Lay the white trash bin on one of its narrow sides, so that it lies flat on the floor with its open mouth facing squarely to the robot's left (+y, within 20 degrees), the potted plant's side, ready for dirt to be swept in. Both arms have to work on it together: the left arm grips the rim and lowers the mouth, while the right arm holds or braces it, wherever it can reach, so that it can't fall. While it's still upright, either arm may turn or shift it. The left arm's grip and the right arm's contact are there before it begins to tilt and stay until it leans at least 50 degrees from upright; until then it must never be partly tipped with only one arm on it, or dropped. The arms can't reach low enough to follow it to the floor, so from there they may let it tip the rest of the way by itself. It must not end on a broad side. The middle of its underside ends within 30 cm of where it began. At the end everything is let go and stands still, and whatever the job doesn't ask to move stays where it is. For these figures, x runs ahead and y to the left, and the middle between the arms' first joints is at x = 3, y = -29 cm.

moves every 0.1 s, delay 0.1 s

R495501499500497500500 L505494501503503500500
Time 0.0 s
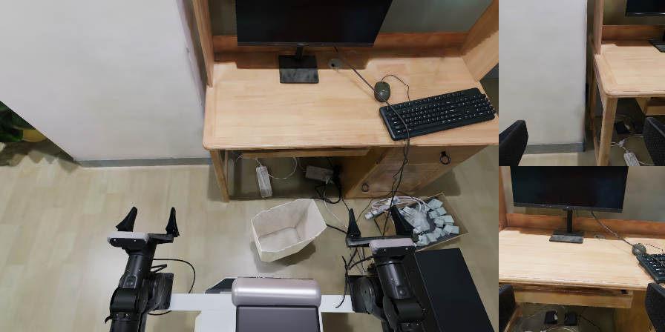C563 R578664304494508600600494506100 L434674307503517599600498498100

R491501499499494500500 L509489501506505500500
R479501495498487500500 L522470500514513498500
R470501492498481500500 L531453499522518497500
R466498494493479498500 L537434498525522495500
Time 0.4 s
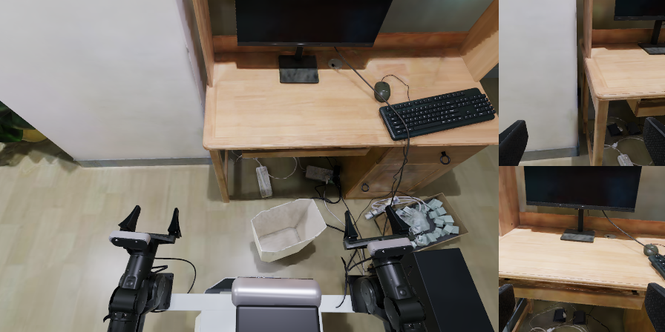C563 R574665304485509598599495516100 L439672307511512599599498489100

R467492498490481496500 L537423498525522494500
R472490507485486494500 L537429511513518496500
R476484514484490493500 L537434523504515499500
R480488522483494492500 L543456536495514504500
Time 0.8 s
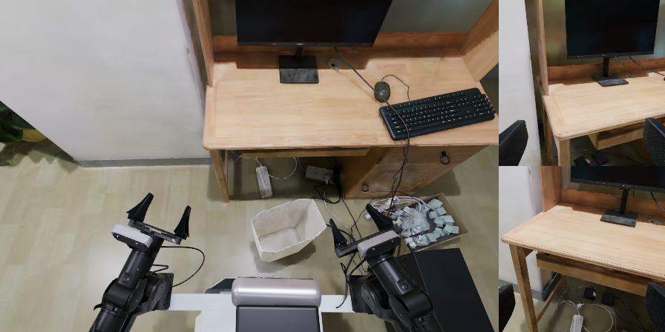C563 R563668303465525591593495537100 L451656308534497594594497466100

R483494528482497492500 L551475543490514508500
R485502532481499492500 L559497544489516513500
R486507535481500492500 L564510543490517517500
R487516536480502492500 L566523537492519519500
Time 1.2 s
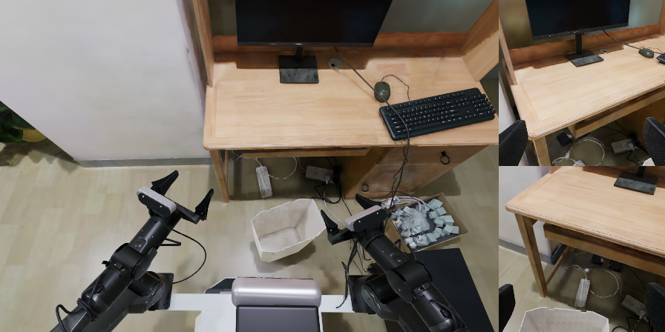C563 R558670310466549580591497541100 L467656320548520585587501451100

R489521537480503493500 L566531532494520519500
R492529537480504493500 L562538524495521519500
R494534537480504493500 L560543519495521517500
R498540535479506494500 L555547511496521516500
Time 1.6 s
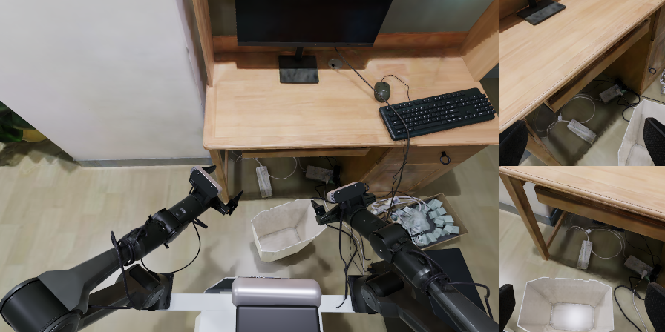C563 R556681319473571565592500539100 L487676328555549567571515431100

R501542533480507495500 L552550506496521515500
R505545529480507495500 L546553499496521514500
R507547525481508495500 L542555496496521513500
R510548520481508496500 L536556490496522512500
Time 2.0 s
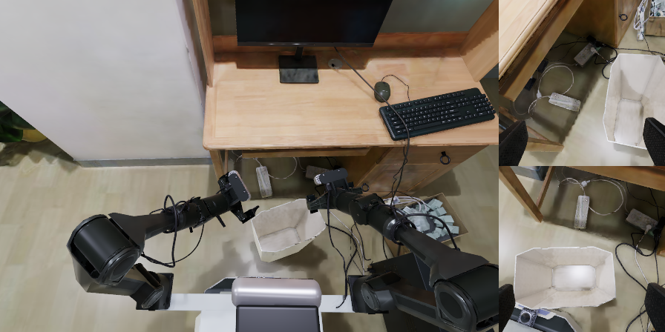C563 R557700327483588544595503531100 L500702327555570546548518414100

R513549516482509496500 L532556487496522512500
R516549512483509497500 L526556482495521511500
R517549509483509497500 L522557479495521511500
R518548505483509498500 L515557475494520510500
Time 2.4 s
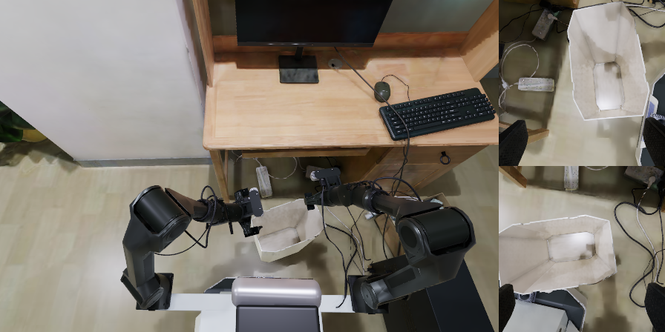C563 R561720329491597524598504520100 L505728318548585523522514403100

R519548501483509498500 L511557472494520510500
R517539498486508498500 L507546476495517508500
R515531497488507499500 L505536481497515506500
R510517499492505499500 L506518492500510503500
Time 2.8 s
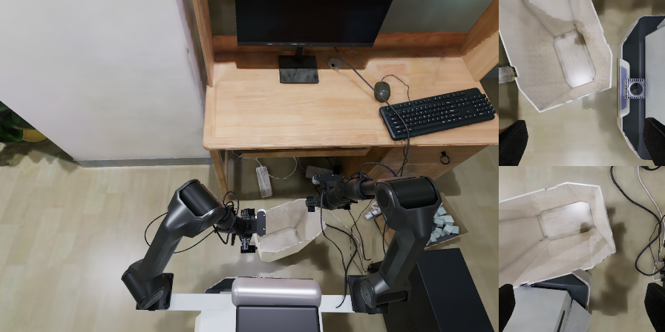C563 R567738327495600506600505508100 L504752305538593502499503400100

R507507500494503500500 L508506499502507501500
R503498502497501500500 L511495507504504499500
R501493503 L512489511504503498500
R500491503 L512487513505502497500
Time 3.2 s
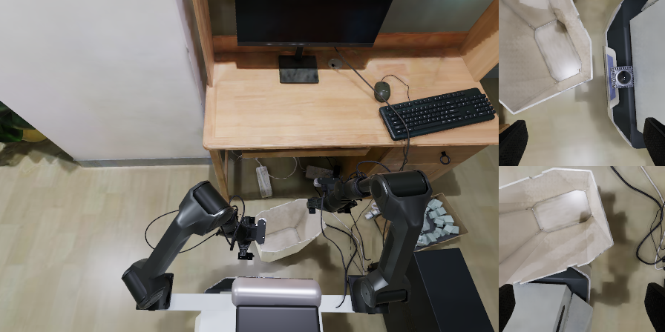C563 R569744326496600502600504503100 L503759300534594496492498400100

R500491503 L512486513505501497500
R500491503 L511486514505500497500
R500491503 L511486514505499498500
R501491501 L510487513504499498500
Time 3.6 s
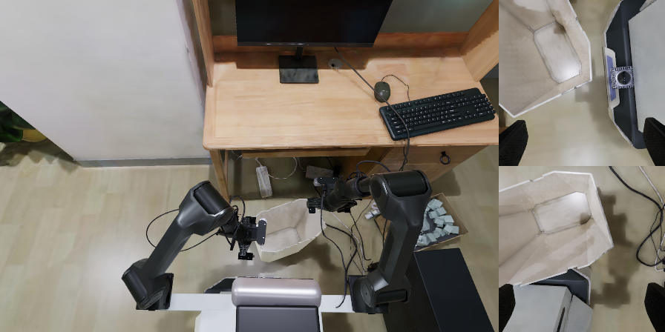C563 R569743327495600503600504503100 L504758300534594496490499400100

R501493499 L507490510503500499500
R500495498 L503495506
R500497499 L500498502
hold
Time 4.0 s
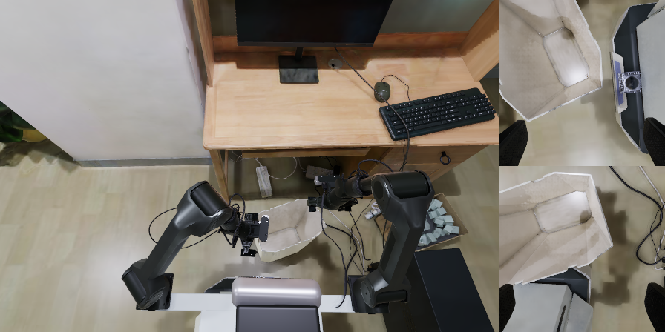C563 R569742327495600501600505503100 L506756303536593499491502400100

hold
hold
hold
L503509496500499500494
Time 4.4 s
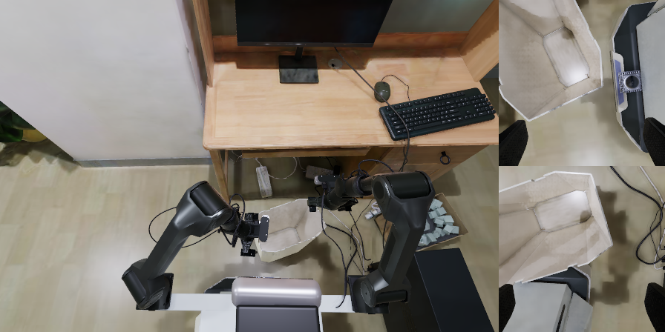C563 R569742327495600501600505504100 L506756303536593499490502401100

L506519493500499501494
L514541486500499502483
L519558480500498503486
L523569480500498503478
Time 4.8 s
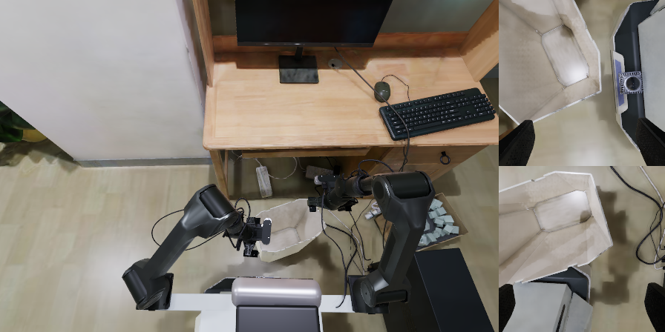C563 R569742327495600501600505504100 L508763301534594499491502400084

L523572483500498504484
L521566489501498503492
L518560493500498503500
L510544496
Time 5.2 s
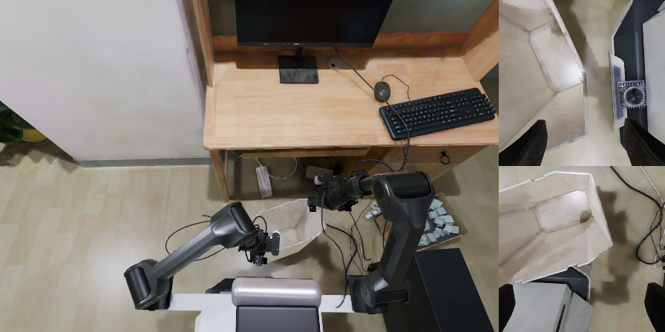C563 R569742327495600501600505504100 L516785296531595501493503400065

L505531498
L501517498
L499509498
L498504498
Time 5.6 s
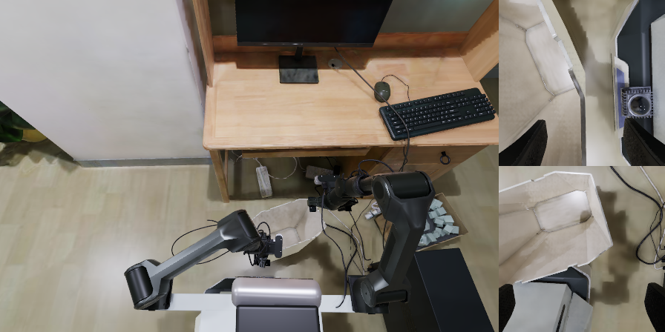C563 R569742327495600501600505504100 L519795296530596501494503400065

L497503498
L497503498
L497503498
L498503498
L498502498
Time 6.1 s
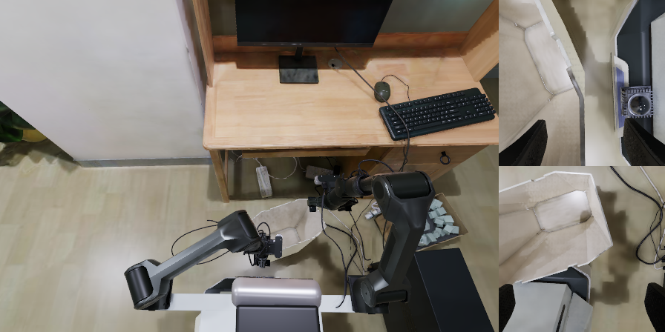C563 R569742327495600501600505504100 L519795295529596501494503400065

L499501499
hold
hold
L501500501500500500464
L502500503500500500464
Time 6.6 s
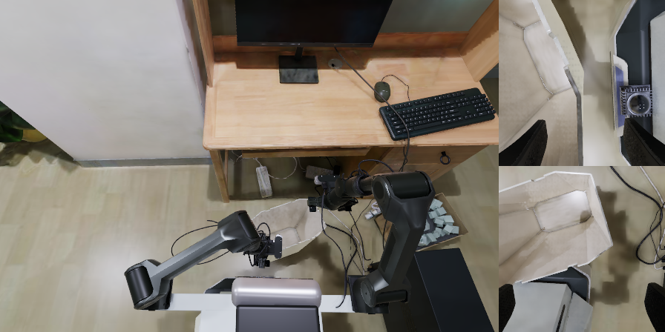C563 R569742327495600501600505504100 L518796295529596501494503400058

L502500503500500500460
L501500502500500500467
L500500502500500500480
hold
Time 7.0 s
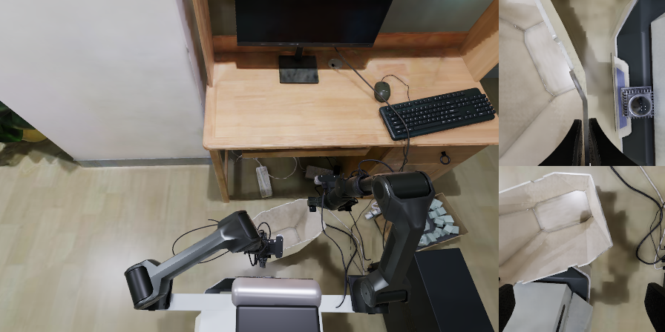C563 R569742327495600501600505504100 L519796296529596501494503400004

hold
hold
L508495503499500502496
L516490506499500504496
L511491506499501504496
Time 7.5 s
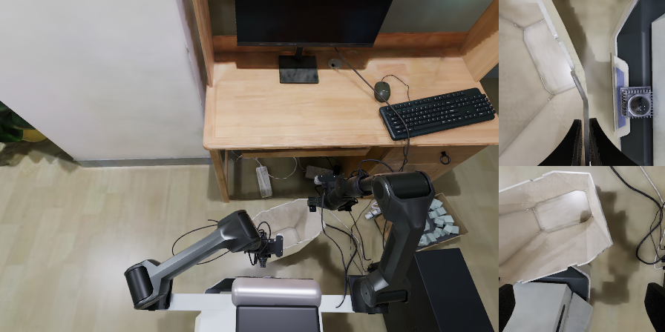C563 R569742327495600501600505504100 L520795296528596500495501400005

L504493505501502502496
L489496502501504500496
L477496502501505500496
L465496501501506500496
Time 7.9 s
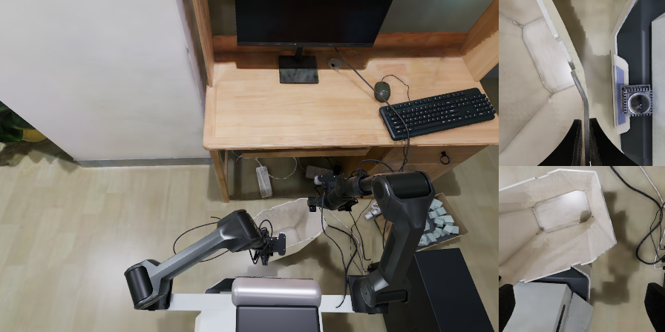C563 R569742327495600501600505504100 L520795297525597499493501400005

L458495501501505500496
L455494502501505500496
L455494504501504500496
L455494504500504500496
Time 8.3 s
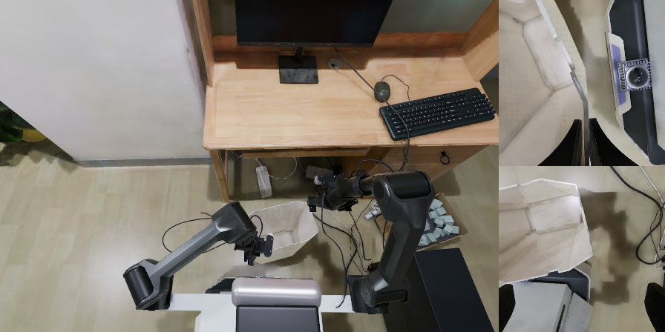C563 R569742327495600501600505504100 L506795296525597497484501401004

L455494504500504500496
L455494505500503499496
L455494504501503499496
L456495504501503499496
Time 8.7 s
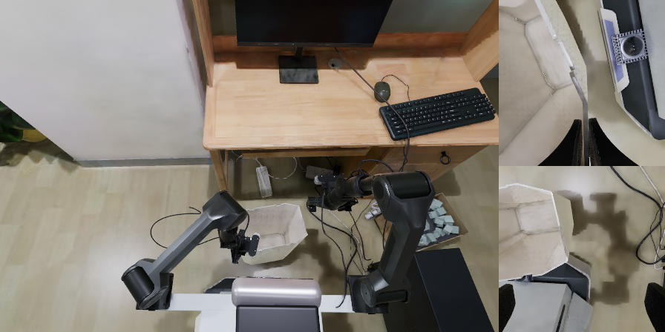C563 R569742327495600501600505504100 L492794297524597494478500403004

L458495504501504498496
L462496504501504498496
L465497502501504497496
L472499500501504496496
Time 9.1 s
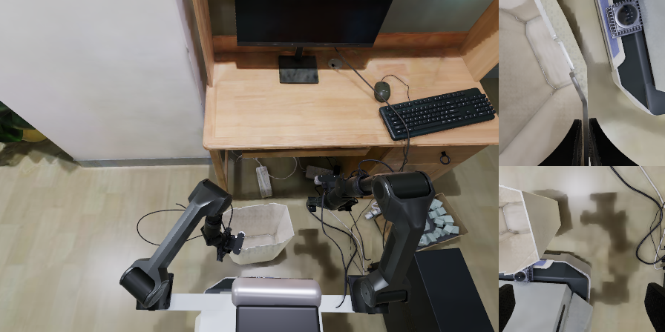C563 R569742327495600501600505504100 L477793299523597493475499403004

L477501498502504495496
L482503497502503494496
L485504496502502494496
L492503497501501495496
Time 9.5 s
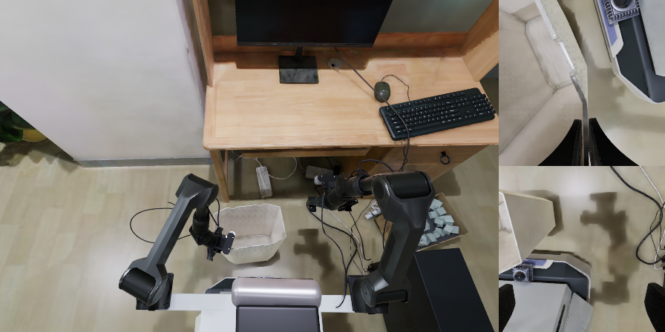C563 R569742327495600501600505504100 L469794299526596493472501404004

L497502498501500496496
L500501498
L501501498
L501502499
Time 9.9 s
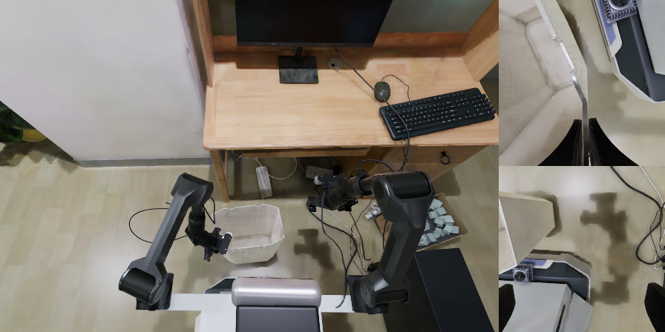C563 R569742327495600501600505504100 L468794299528596493471501404004

L501502499
hold
hold
hold
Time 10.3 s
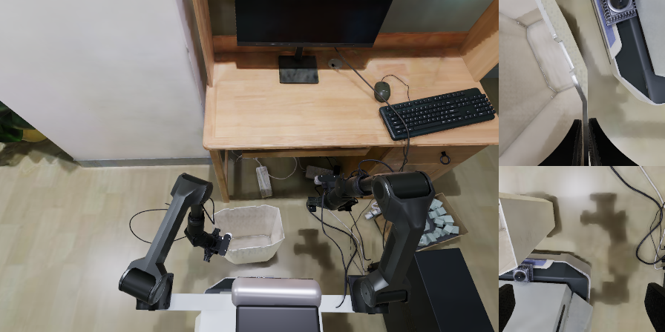C563 R569742327495600501600505504100 L468794298529595493471502404004

hold
hold
hold
L500500500500499500536
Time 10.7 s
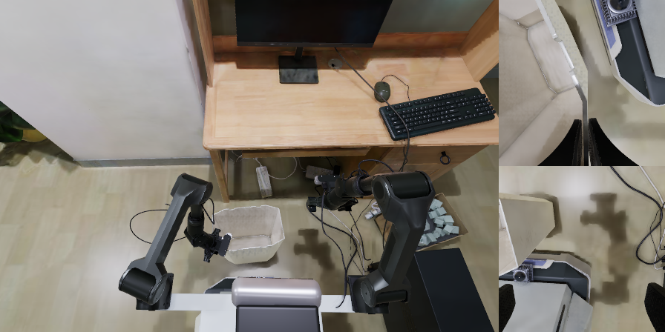C563 R569742327495600501600505504100 L468795298530595493471502404004

L500500500500499501536
L498500498499500501526
L497501496498501502506
L497500495498502502500
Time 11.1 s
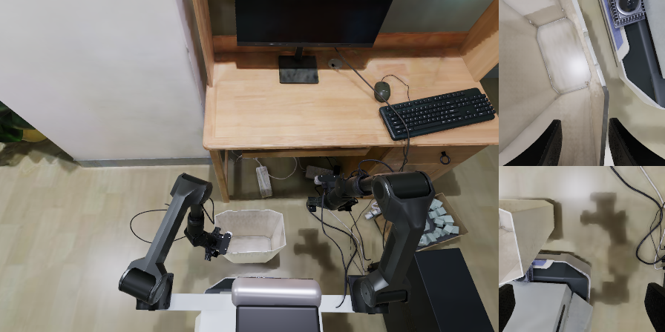C563 R569742327495600501600505504100 L469795300531595496473505404039

L498500494498502502500
L498500495
L498494497499498500510
L497488498499496499510
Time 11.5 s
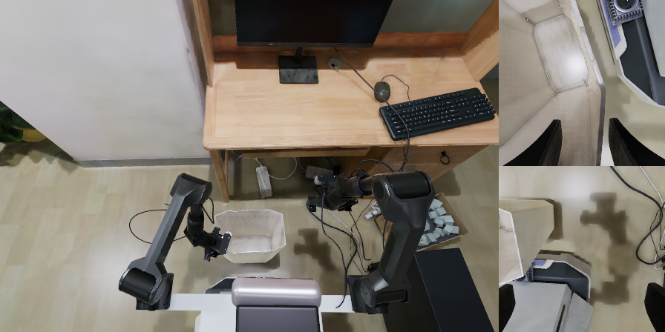C563 R569742327495600501600505504100 L468795300530595495473503404042

L497473500500488498505
L498461504501481497500
L505455509502476497513
L511455511502474497513
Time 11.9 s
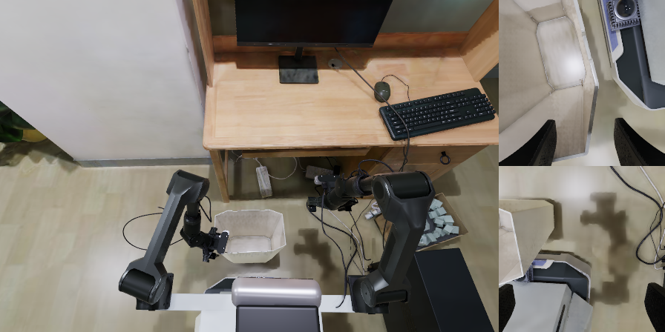C563 R569742327495600501600505504100 L467787299532595497484502401052

L520458512502474496519
L528460511502474496513
L538462513502473496518
L545463515502473496513
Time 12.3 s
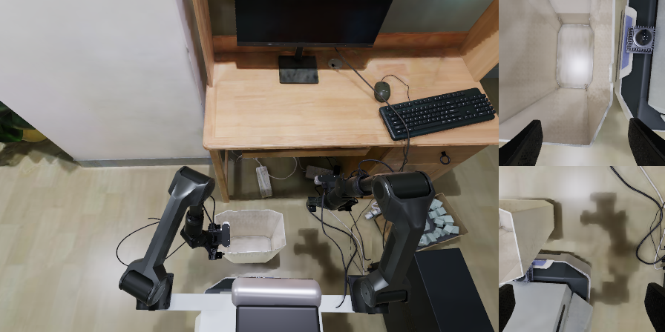C563 R569742327495600501600505504100 L473774301533594507512503401077

L553466516502473496518
L556470515501474496512
L560474515501480497508
L565476519502486497500
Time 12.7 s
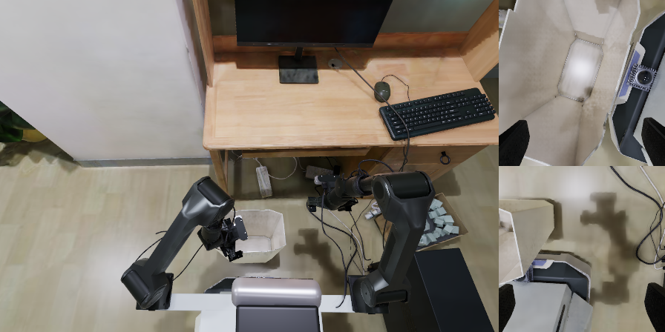C563 R569742327495600501600505504100 L489765303531594515537503407097

L563479519502492497500
L559481517502495497500
L545484514502496497500
L534485511502497497500
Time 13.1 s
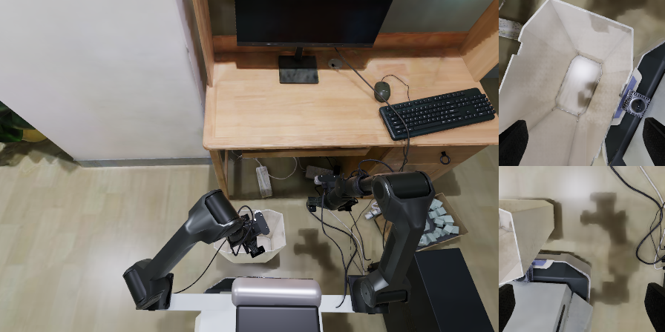C563 R569742327495600501600505504100 L506761307529594517543504410099

L522487510502497496500
L516488509502498496500
L514488509503498496500
L513488509503498495500
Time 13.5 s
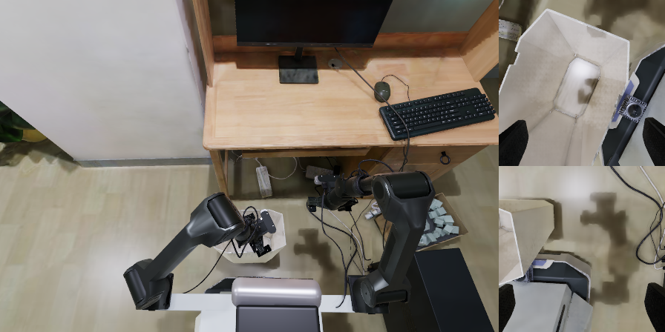C563 R569742327495600501600505504100 L510761307527595517544503410099

L513488509503498495500
L513488509503499495500
L512489508503499496500
L509492506502499497500
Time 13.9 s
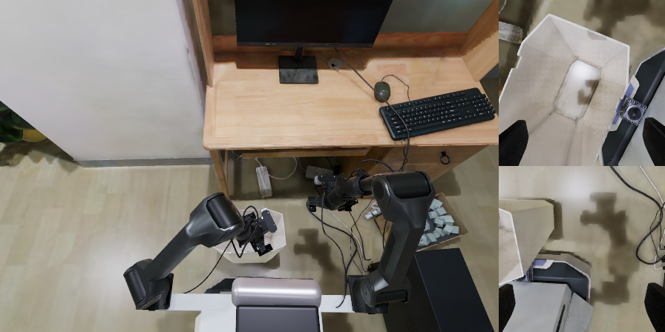C563 R569742327495600501600505504100 L511759308529594518545503411099

L505496503
L503498502
L501499501
hold
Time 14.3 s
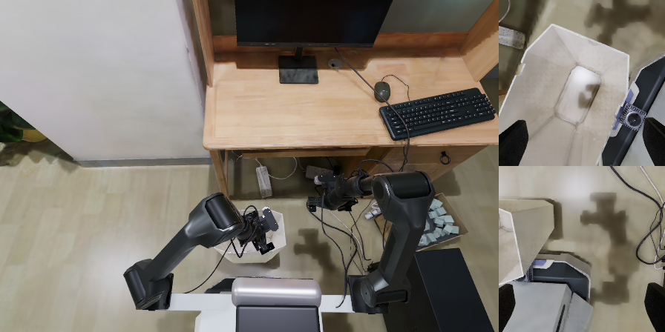C563 R569742327495600501600505504100 L513758309530593519545504411099

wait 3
L504507497
L508513493
R494505502499500500500 L516529486500502500487
R487510505 L520543480500503501487
R470524508496500501500 L523552478500504501482
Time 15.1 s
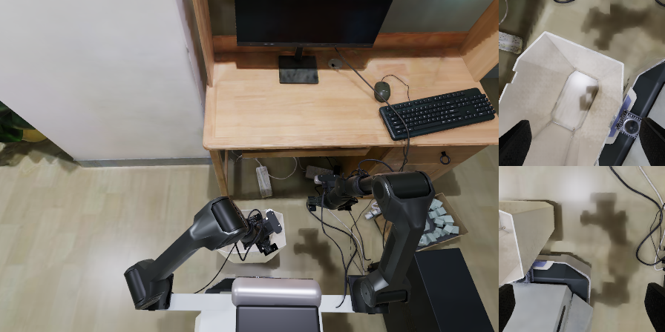C563 R569742329495600502600505503100 L517762307532593520545503411090

R455537507493500501500 L524554479500504501489
R446545503492500500500 L524555484500504501484
R444547498492500499500 L523556488500504501489
R449544492493500499500 L519552494500503501494
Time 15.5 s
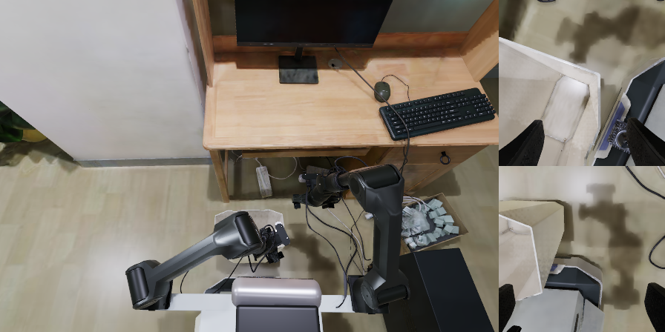C563 R555753333494600497600506504100 L526780301533592519541504409068

R456540489494500499500 L514548496499503502500
R469529488495501499500 L507536498499502503500
R479520490496501499500 L503526499499501503500
R489510493497501499500 L499515499
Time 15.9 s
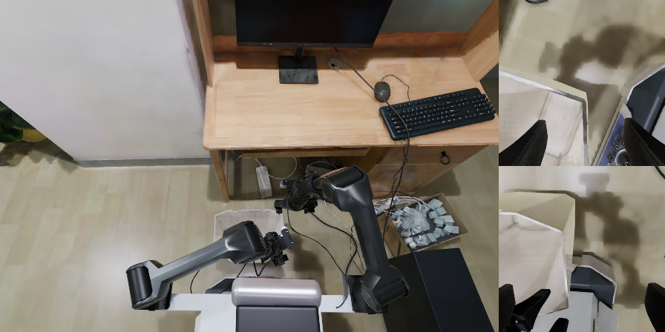C563 R542766331496600492600505505100 L532794300534592519540504408065

R495504495 L498508498
R498501495 L497505497
R499500495 L496504497
R499500495 L496503497
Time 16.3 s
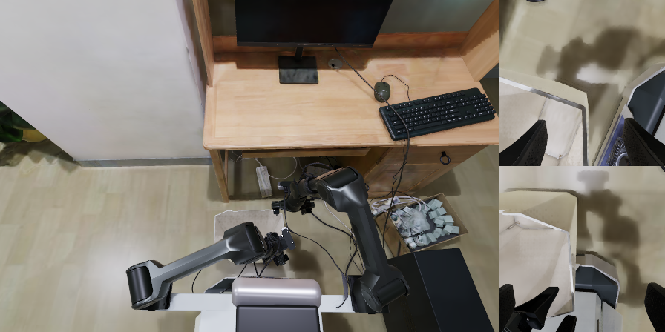C563 R540767331496600492600505504100 L533795301533592519540504408065

R500500495 L496504497
R500500496 L496503497
R500500497 L498502498
hold
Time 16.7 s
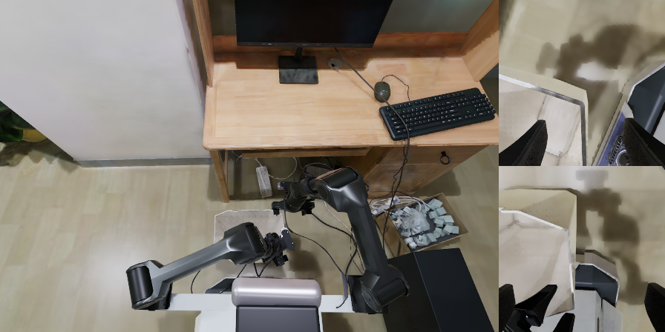C563 R540767330496599491600504504100 L532796300532593518539504408065

hold
hold
hold
R497510501500500500487 L498500500500500500465
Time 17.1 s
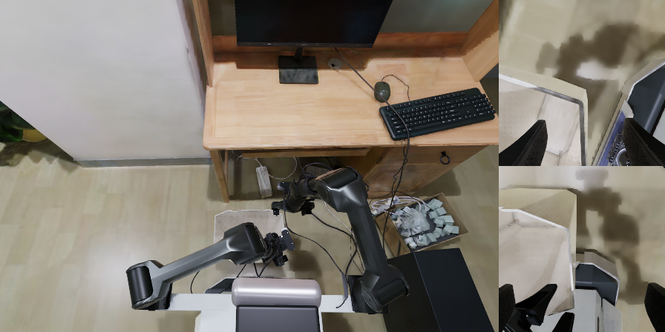C563 R540767330496599490600504504100 L532796300532593518539504408065

R494520502501500500487 L496500499500500500465
R489540504502500500463 L496500499500500500460
R486556506504501500469 L497500500500500500467
R487560507505501501469 L497500500500500500479
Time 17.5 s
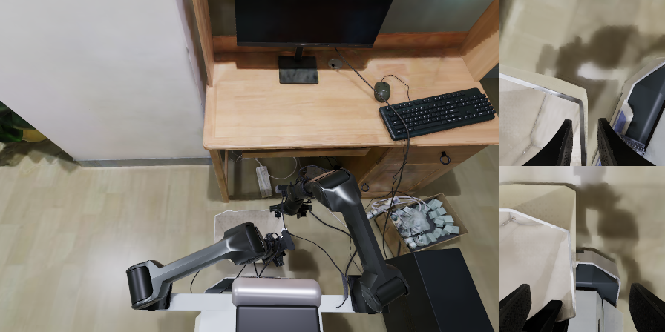C563 R539776329497599488600503504067 L532796300532593518539504408012

R489557507505501501484 L497500500
R492541507504500501490 L497500500
R494527508503500502500 L498500500
R496512508503500502460 L498500500
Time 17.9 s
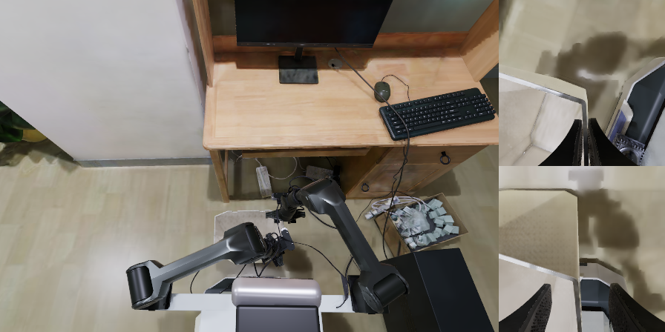C563 R536794328498600490600503503042 L531796300532593518539504408004

R496504509504499502460 L498500500
R497500509503500501474
R497499508503499501494
R498499508503500501500
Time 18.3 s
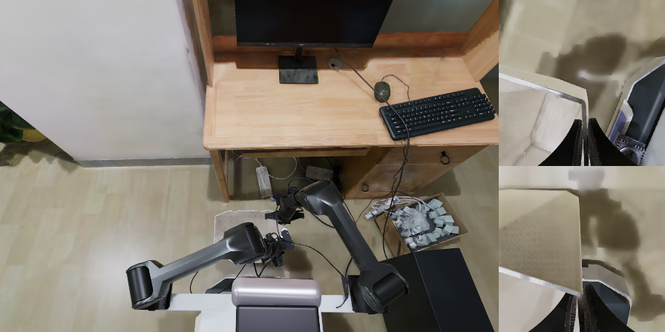C563 R536796328497599490600503503004 L531796300532593518538504408004

R498499510504500501500
R499499508503500501500
R499499507
R499500507
R499500507
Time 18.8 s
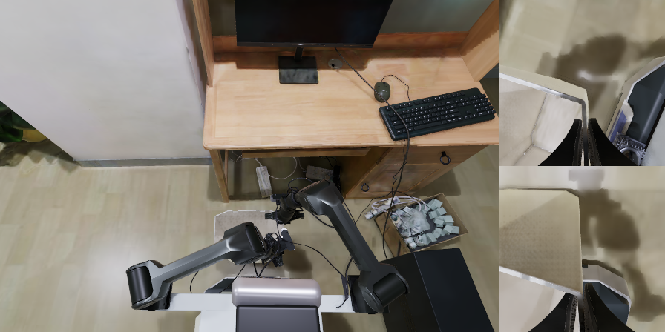C563 R535796328497600490600503504004 L531796300532593518538504408004

R499499506
R499499506
R499500505
R499500505
R499500505
R499500505
R499500504
R500500504
R500500504
R500500504
R500500504
R500500503
R500500503
R500500504
R500500504
R500500503
R500500503
R501497503 L500498499500500499496
R502494504501501499497 L501495499
R506485503502501496497 L506486500499500497496
R512476504502501493497 L511478499499500496496
R522466505502502490497 L520468501498500494496
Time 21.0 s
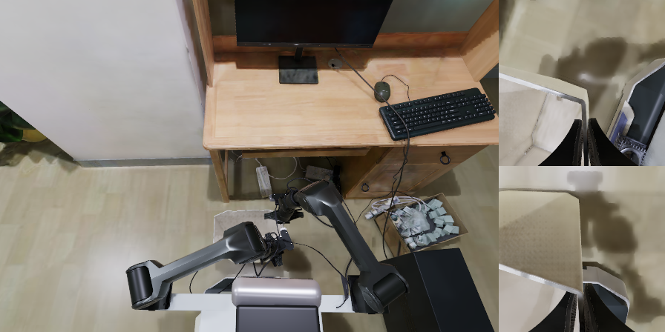C563 R535794328500600492600501505004 L531795300534592518539504408004

R529459506502501488497 L528461502498500492496
R537459507501501486497 L535462502497500492496
R543460508501502485497 L541464503497500491496
R548465510501502484497 L545470504498501492496
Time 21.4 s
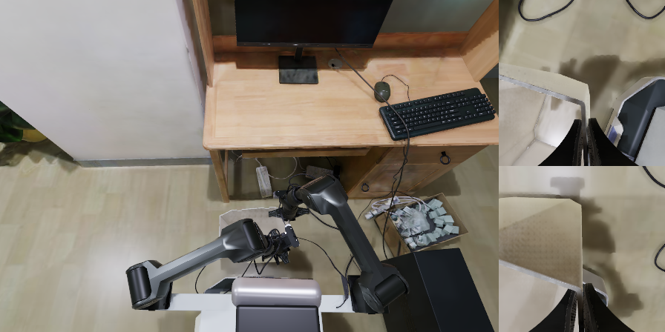C563 R542784329510599495599490506004 L539785301542589517540499408004

R551468510501502483497 L548473506498502491496
R550471512501502483497 L549476507499502491496
R551472512501502482497 L549478506499502491496
R548474511501502481497 L547481505500503490496
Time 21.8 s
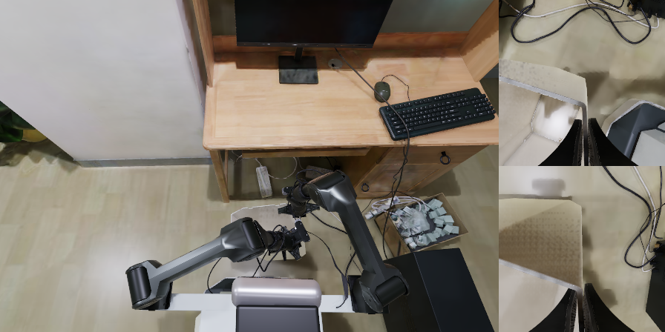C563 R554778332522597497597478505004 L551780304549586515540493408004

R545475510501502481497 L544482504499503490496
R539475509501502480497 L538482503500503489496
R535475508501502479497 L535482502500503489496
R525476507501501477497 L526484501501503487496
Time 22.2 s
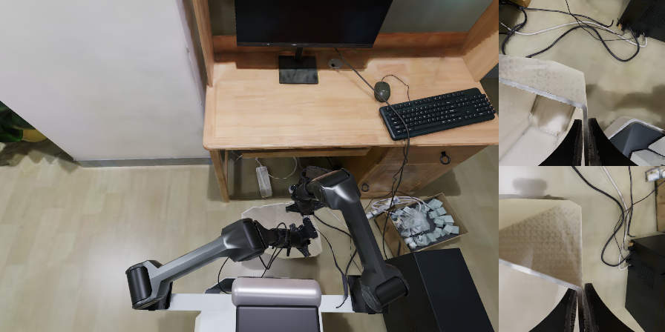C563 R563776334533594498594467504004 L560778305555583512538488408004

R518477506501501476497 L520485500501502484496
R505480503501501475497 L507488497502502481496
R496482501501501475497 L498489495502502479496
R485488501501501476497 L487495494503502480496
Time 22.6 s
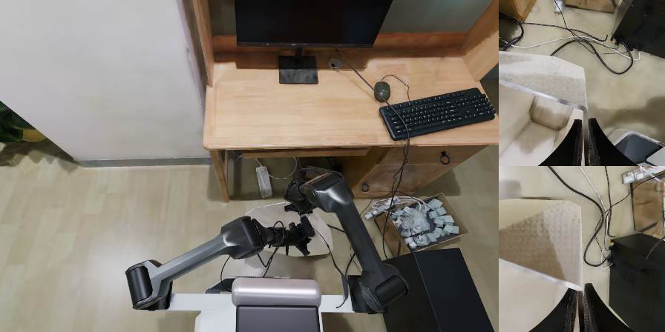C563 R562775335546589499589454504004 L559779307563576512537484408004

R480493501500501478497 L482499494503502481496
R481496499500502481497 L481503492503503484496
R483501496500504484497 L482507489503504487496
R491501494501505487497 L488507487503506491496
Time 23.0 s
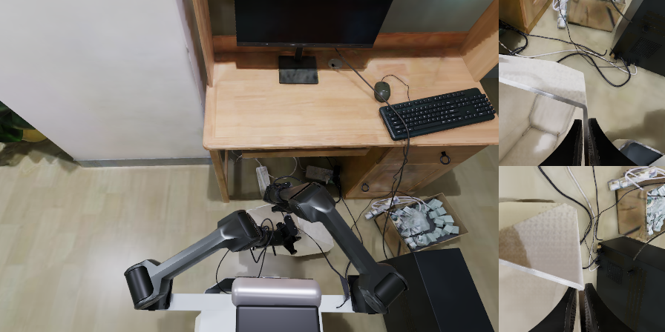C563 R551776337557582501582443508004 L549779309573567515539478410004

R496500493501505490497 L493507485503506494496
R504500492501505492497 L499506484503507496497
R509500493501506493497 L504506485503508497497
R512500493501506494497 L506506485503508498496
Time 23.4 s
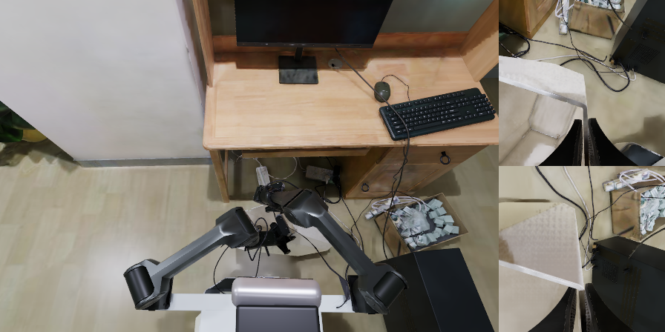C563 R546777337561579502579439508005 L545779309576563517539477411004

R513500493501506494497 L507506485503508498497
R513500493501505494497 L507506484503508498497
R513499493501505494497 L507506484503508498496
R513500493501506494497 L507506484503508498496
R513500493501506494497 L507506484503508498497
R513499493501505494497 L507506485503508498496
R513500493501505494497 L508506484503508498496
R513500492501506494497 L508506484503508498496
R513500493501506494497 L508506484503508498496
R513499493502505494497 L507506484503508498496
R506498492501506496507 L500505484502508499507
R498497492501506498500 L493503483502509500500
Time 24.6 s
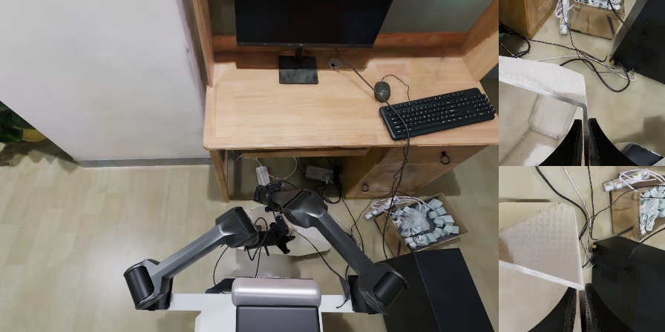C563 R545777338561579501579439508005 L544779309576563517539477411004

R480501491499506505500 L476507483500510502500
R464505491498505512500 L461511483498510504500
R457508492496503515500 L457513485497509505500
R456509494496502517500 L458512488496508504500
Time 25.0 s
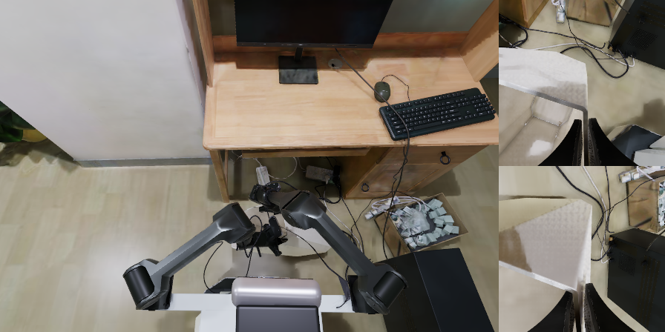C563 R537778335553584497584447505006 L535782307574566512535477409004

R456511495496503519507 L459513488496508504500
R452513494495504522507 L457515489495508505500
R450515494496503524507 L456517488494507505500
R450516494496502525507 L457519488494507506500
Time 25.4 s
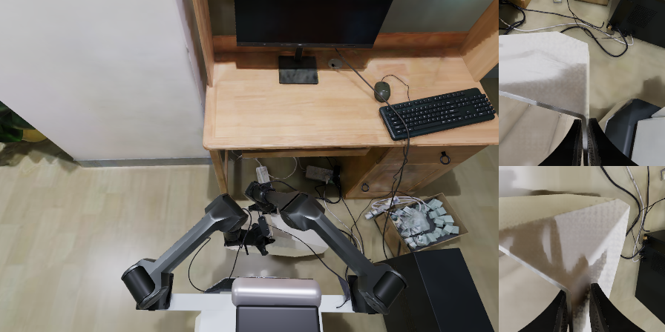C563 R524780335537593493593463506014 L522785307571571506531477408004

R453516494497502525507 L461519488495507506500
R456517494497502524507 L463519488495507506500
R467515494498503518508 L473516488496506504500
R477513494499503513508 L481513488497505502500
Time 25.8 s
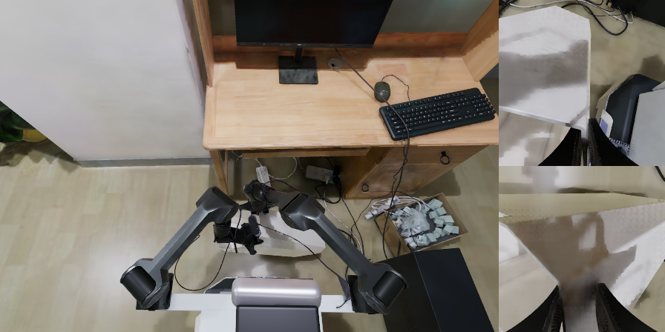C563 R511784335515598491599485506024 L511789306566575500530474408004

R487510494499503508500 L491509488498504500500
R494509494498502505508 L496506489498504499507
R497508494498502503500 L499505489498504499500
R498507494498502502500 L500505489498504498500
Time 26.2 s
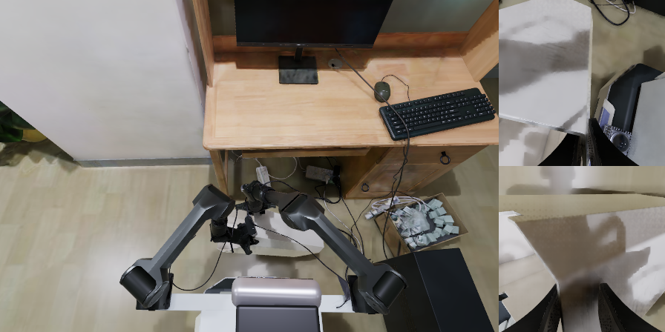C563 R507785335507599491600493504027 L507790306563577499530474408005

R501507494 L502503489499504497500
R502507494 L503503490499504497500
R503506494 L503502489499504497500
R503506495 L503502490499503498500
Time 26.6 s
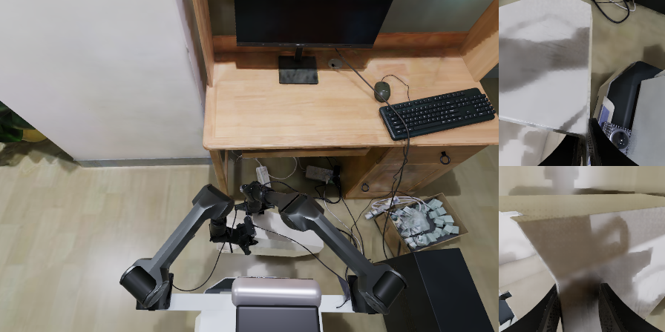C563 R506786335506599491600494504027 L506791306563577499530474408004

R504506496 L503502492499503499500
R505505497 L503501493
R505505498498503501500 L503501495
R506505499499503501500 L502500496
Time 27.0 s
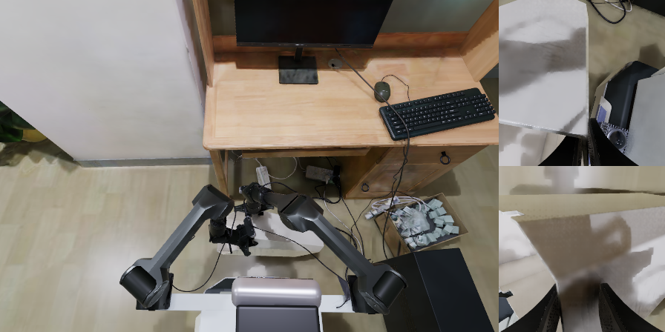C563 R505786334506599491600495506027 L506791305564577497529473408004

R506505499499503500500 L502500496
R506505499499503500500 L502500496
R506505499499504500500 L502500496
R506505499499504500500 L502500496
R506505499499504500500 L502500496
R506505499499504500500 L502500496
R506505499499504500500 L502500496
R506505499499504500500 L502500496
R506505499499504500500 L502500496
R506504499499504500522 L502500496500502500490
R506503499499504500522 L502500496
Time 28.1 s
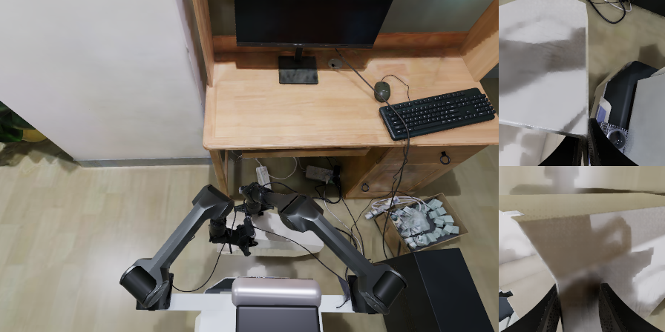C563 R505786334505600491600495505032 L506791304564576496528472408004

R508494497497502501529
R506482497496500501517 L501500502
R513462500496499505508 L501500503
R516443504497498509500 L500500504
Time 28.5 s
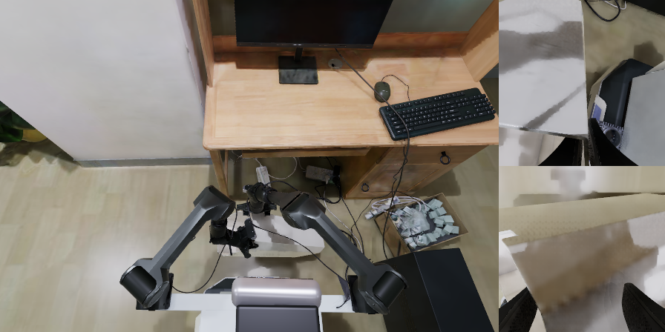C563 R508787335502600491600498501064 L507791302564576495526471408004

R528439507498498511500 L499499505
R538443509498498512500 L498500505
R548455502497498510500 L498500506
R553466494496497508500 L498500505
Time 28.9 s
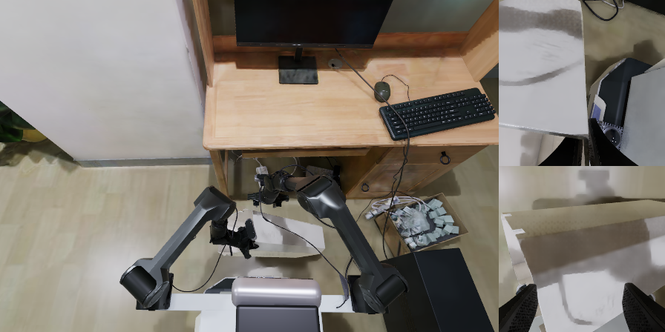C563 R518770340489599493599511500065 L507791302564576494525472407004

R547475490496496505500 L499499505501498500516
R539482489496495503500 L500499504501499500516
R524487488496496501500 L495494504501499499527
R514491486496496501500 L492488505501499498516
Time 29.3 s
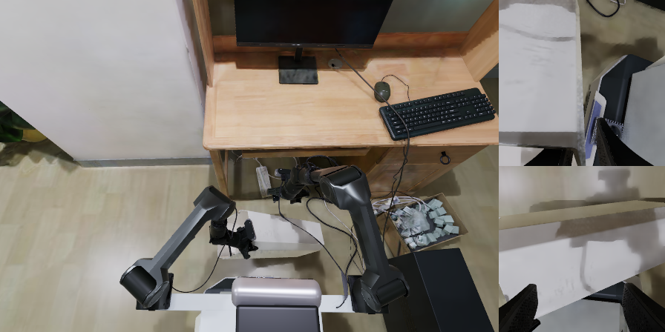C563 R534763342483598493599517499065 L505792301563578494526472408022

R504493484495496501500 L484475507501499497523
R498495483495496501500 L479463510502498496516
R495495484494496501500 L477451512503499496523
R494495484494497501500 L477444512504499495516
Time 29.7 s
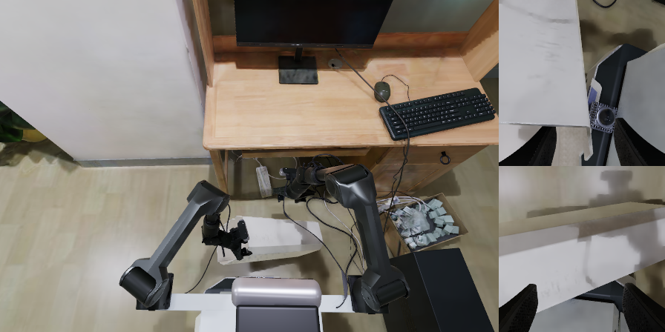C563 R538762342483598494599517500065 L497787300561579492527470409053

R494495484494497501500 L483443511504500495522
R494495485495497501500 L485447505502500497515
R495496485495497500500 L490461501501500498508
R497498487496498500500 L494472499
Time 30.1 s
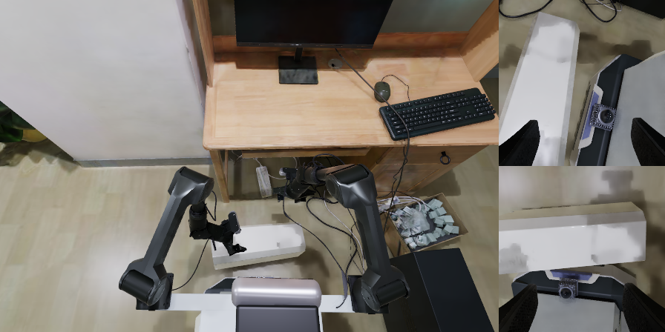C563 R537761342482598493598518500065 L492769304564576496527472408079

R498499490497498500500 L497485499
R499500494 L498492499
R499500498 L498497499
L498498499
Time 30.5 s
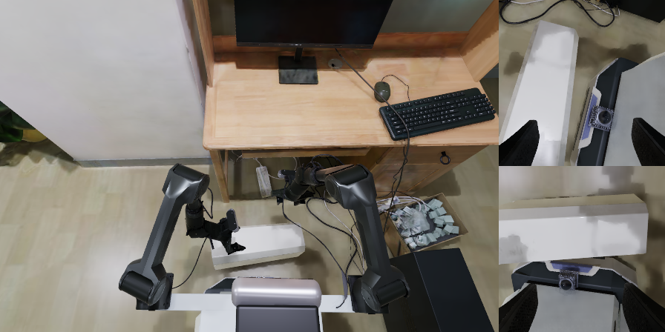C563 R536760339482598490598518502065 L491764304565576496526473407080

L498498499
L498498499
L498499499
hold
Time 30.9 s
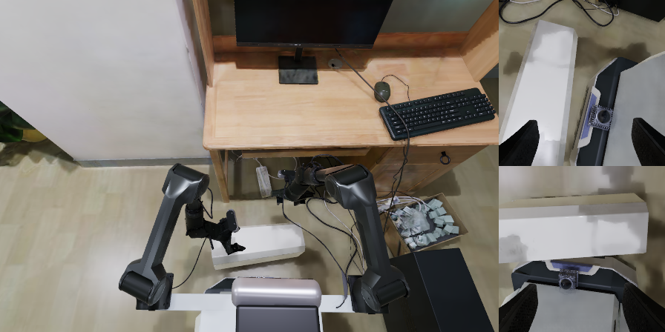C563 R536760339482598489598518502065 L491764304565576496526473407080

hold
hold
hold
hold
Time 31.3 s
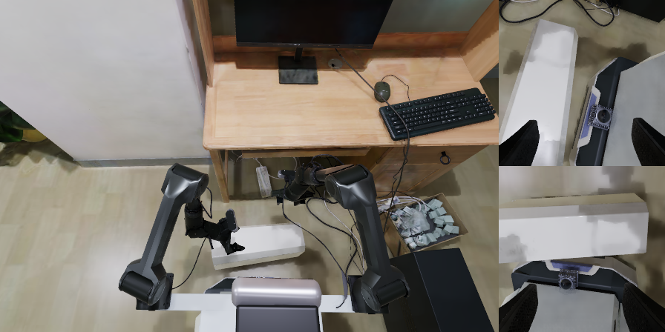C563 R536760339482598489598518502065 L491764304565576496526472408080

hold
hold
hold
hold
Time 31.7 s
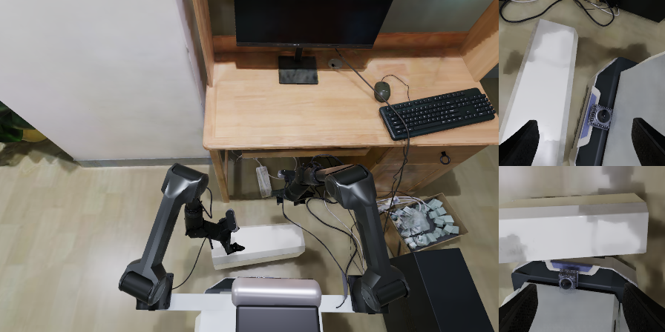C563 R536760339482598489598518502065 L491764304565576496526472408080

hold
hold
hold
hold
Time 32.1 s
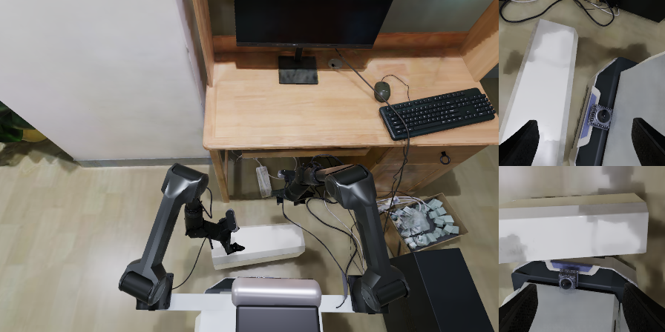C563 R536760339482598489598518502065 L491764304565576496526472408080

hold
hold
hold
hold
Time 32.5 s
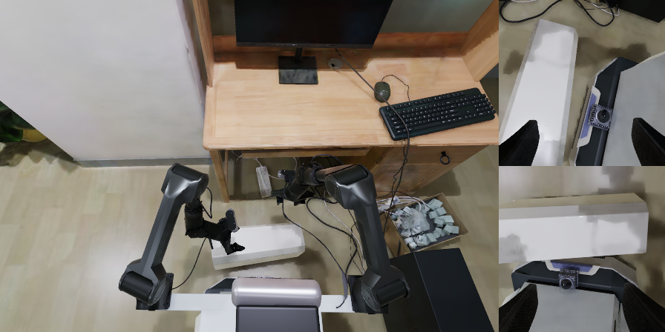C563 R536760339482598489598518502065 L491764304565576496526472408080

done
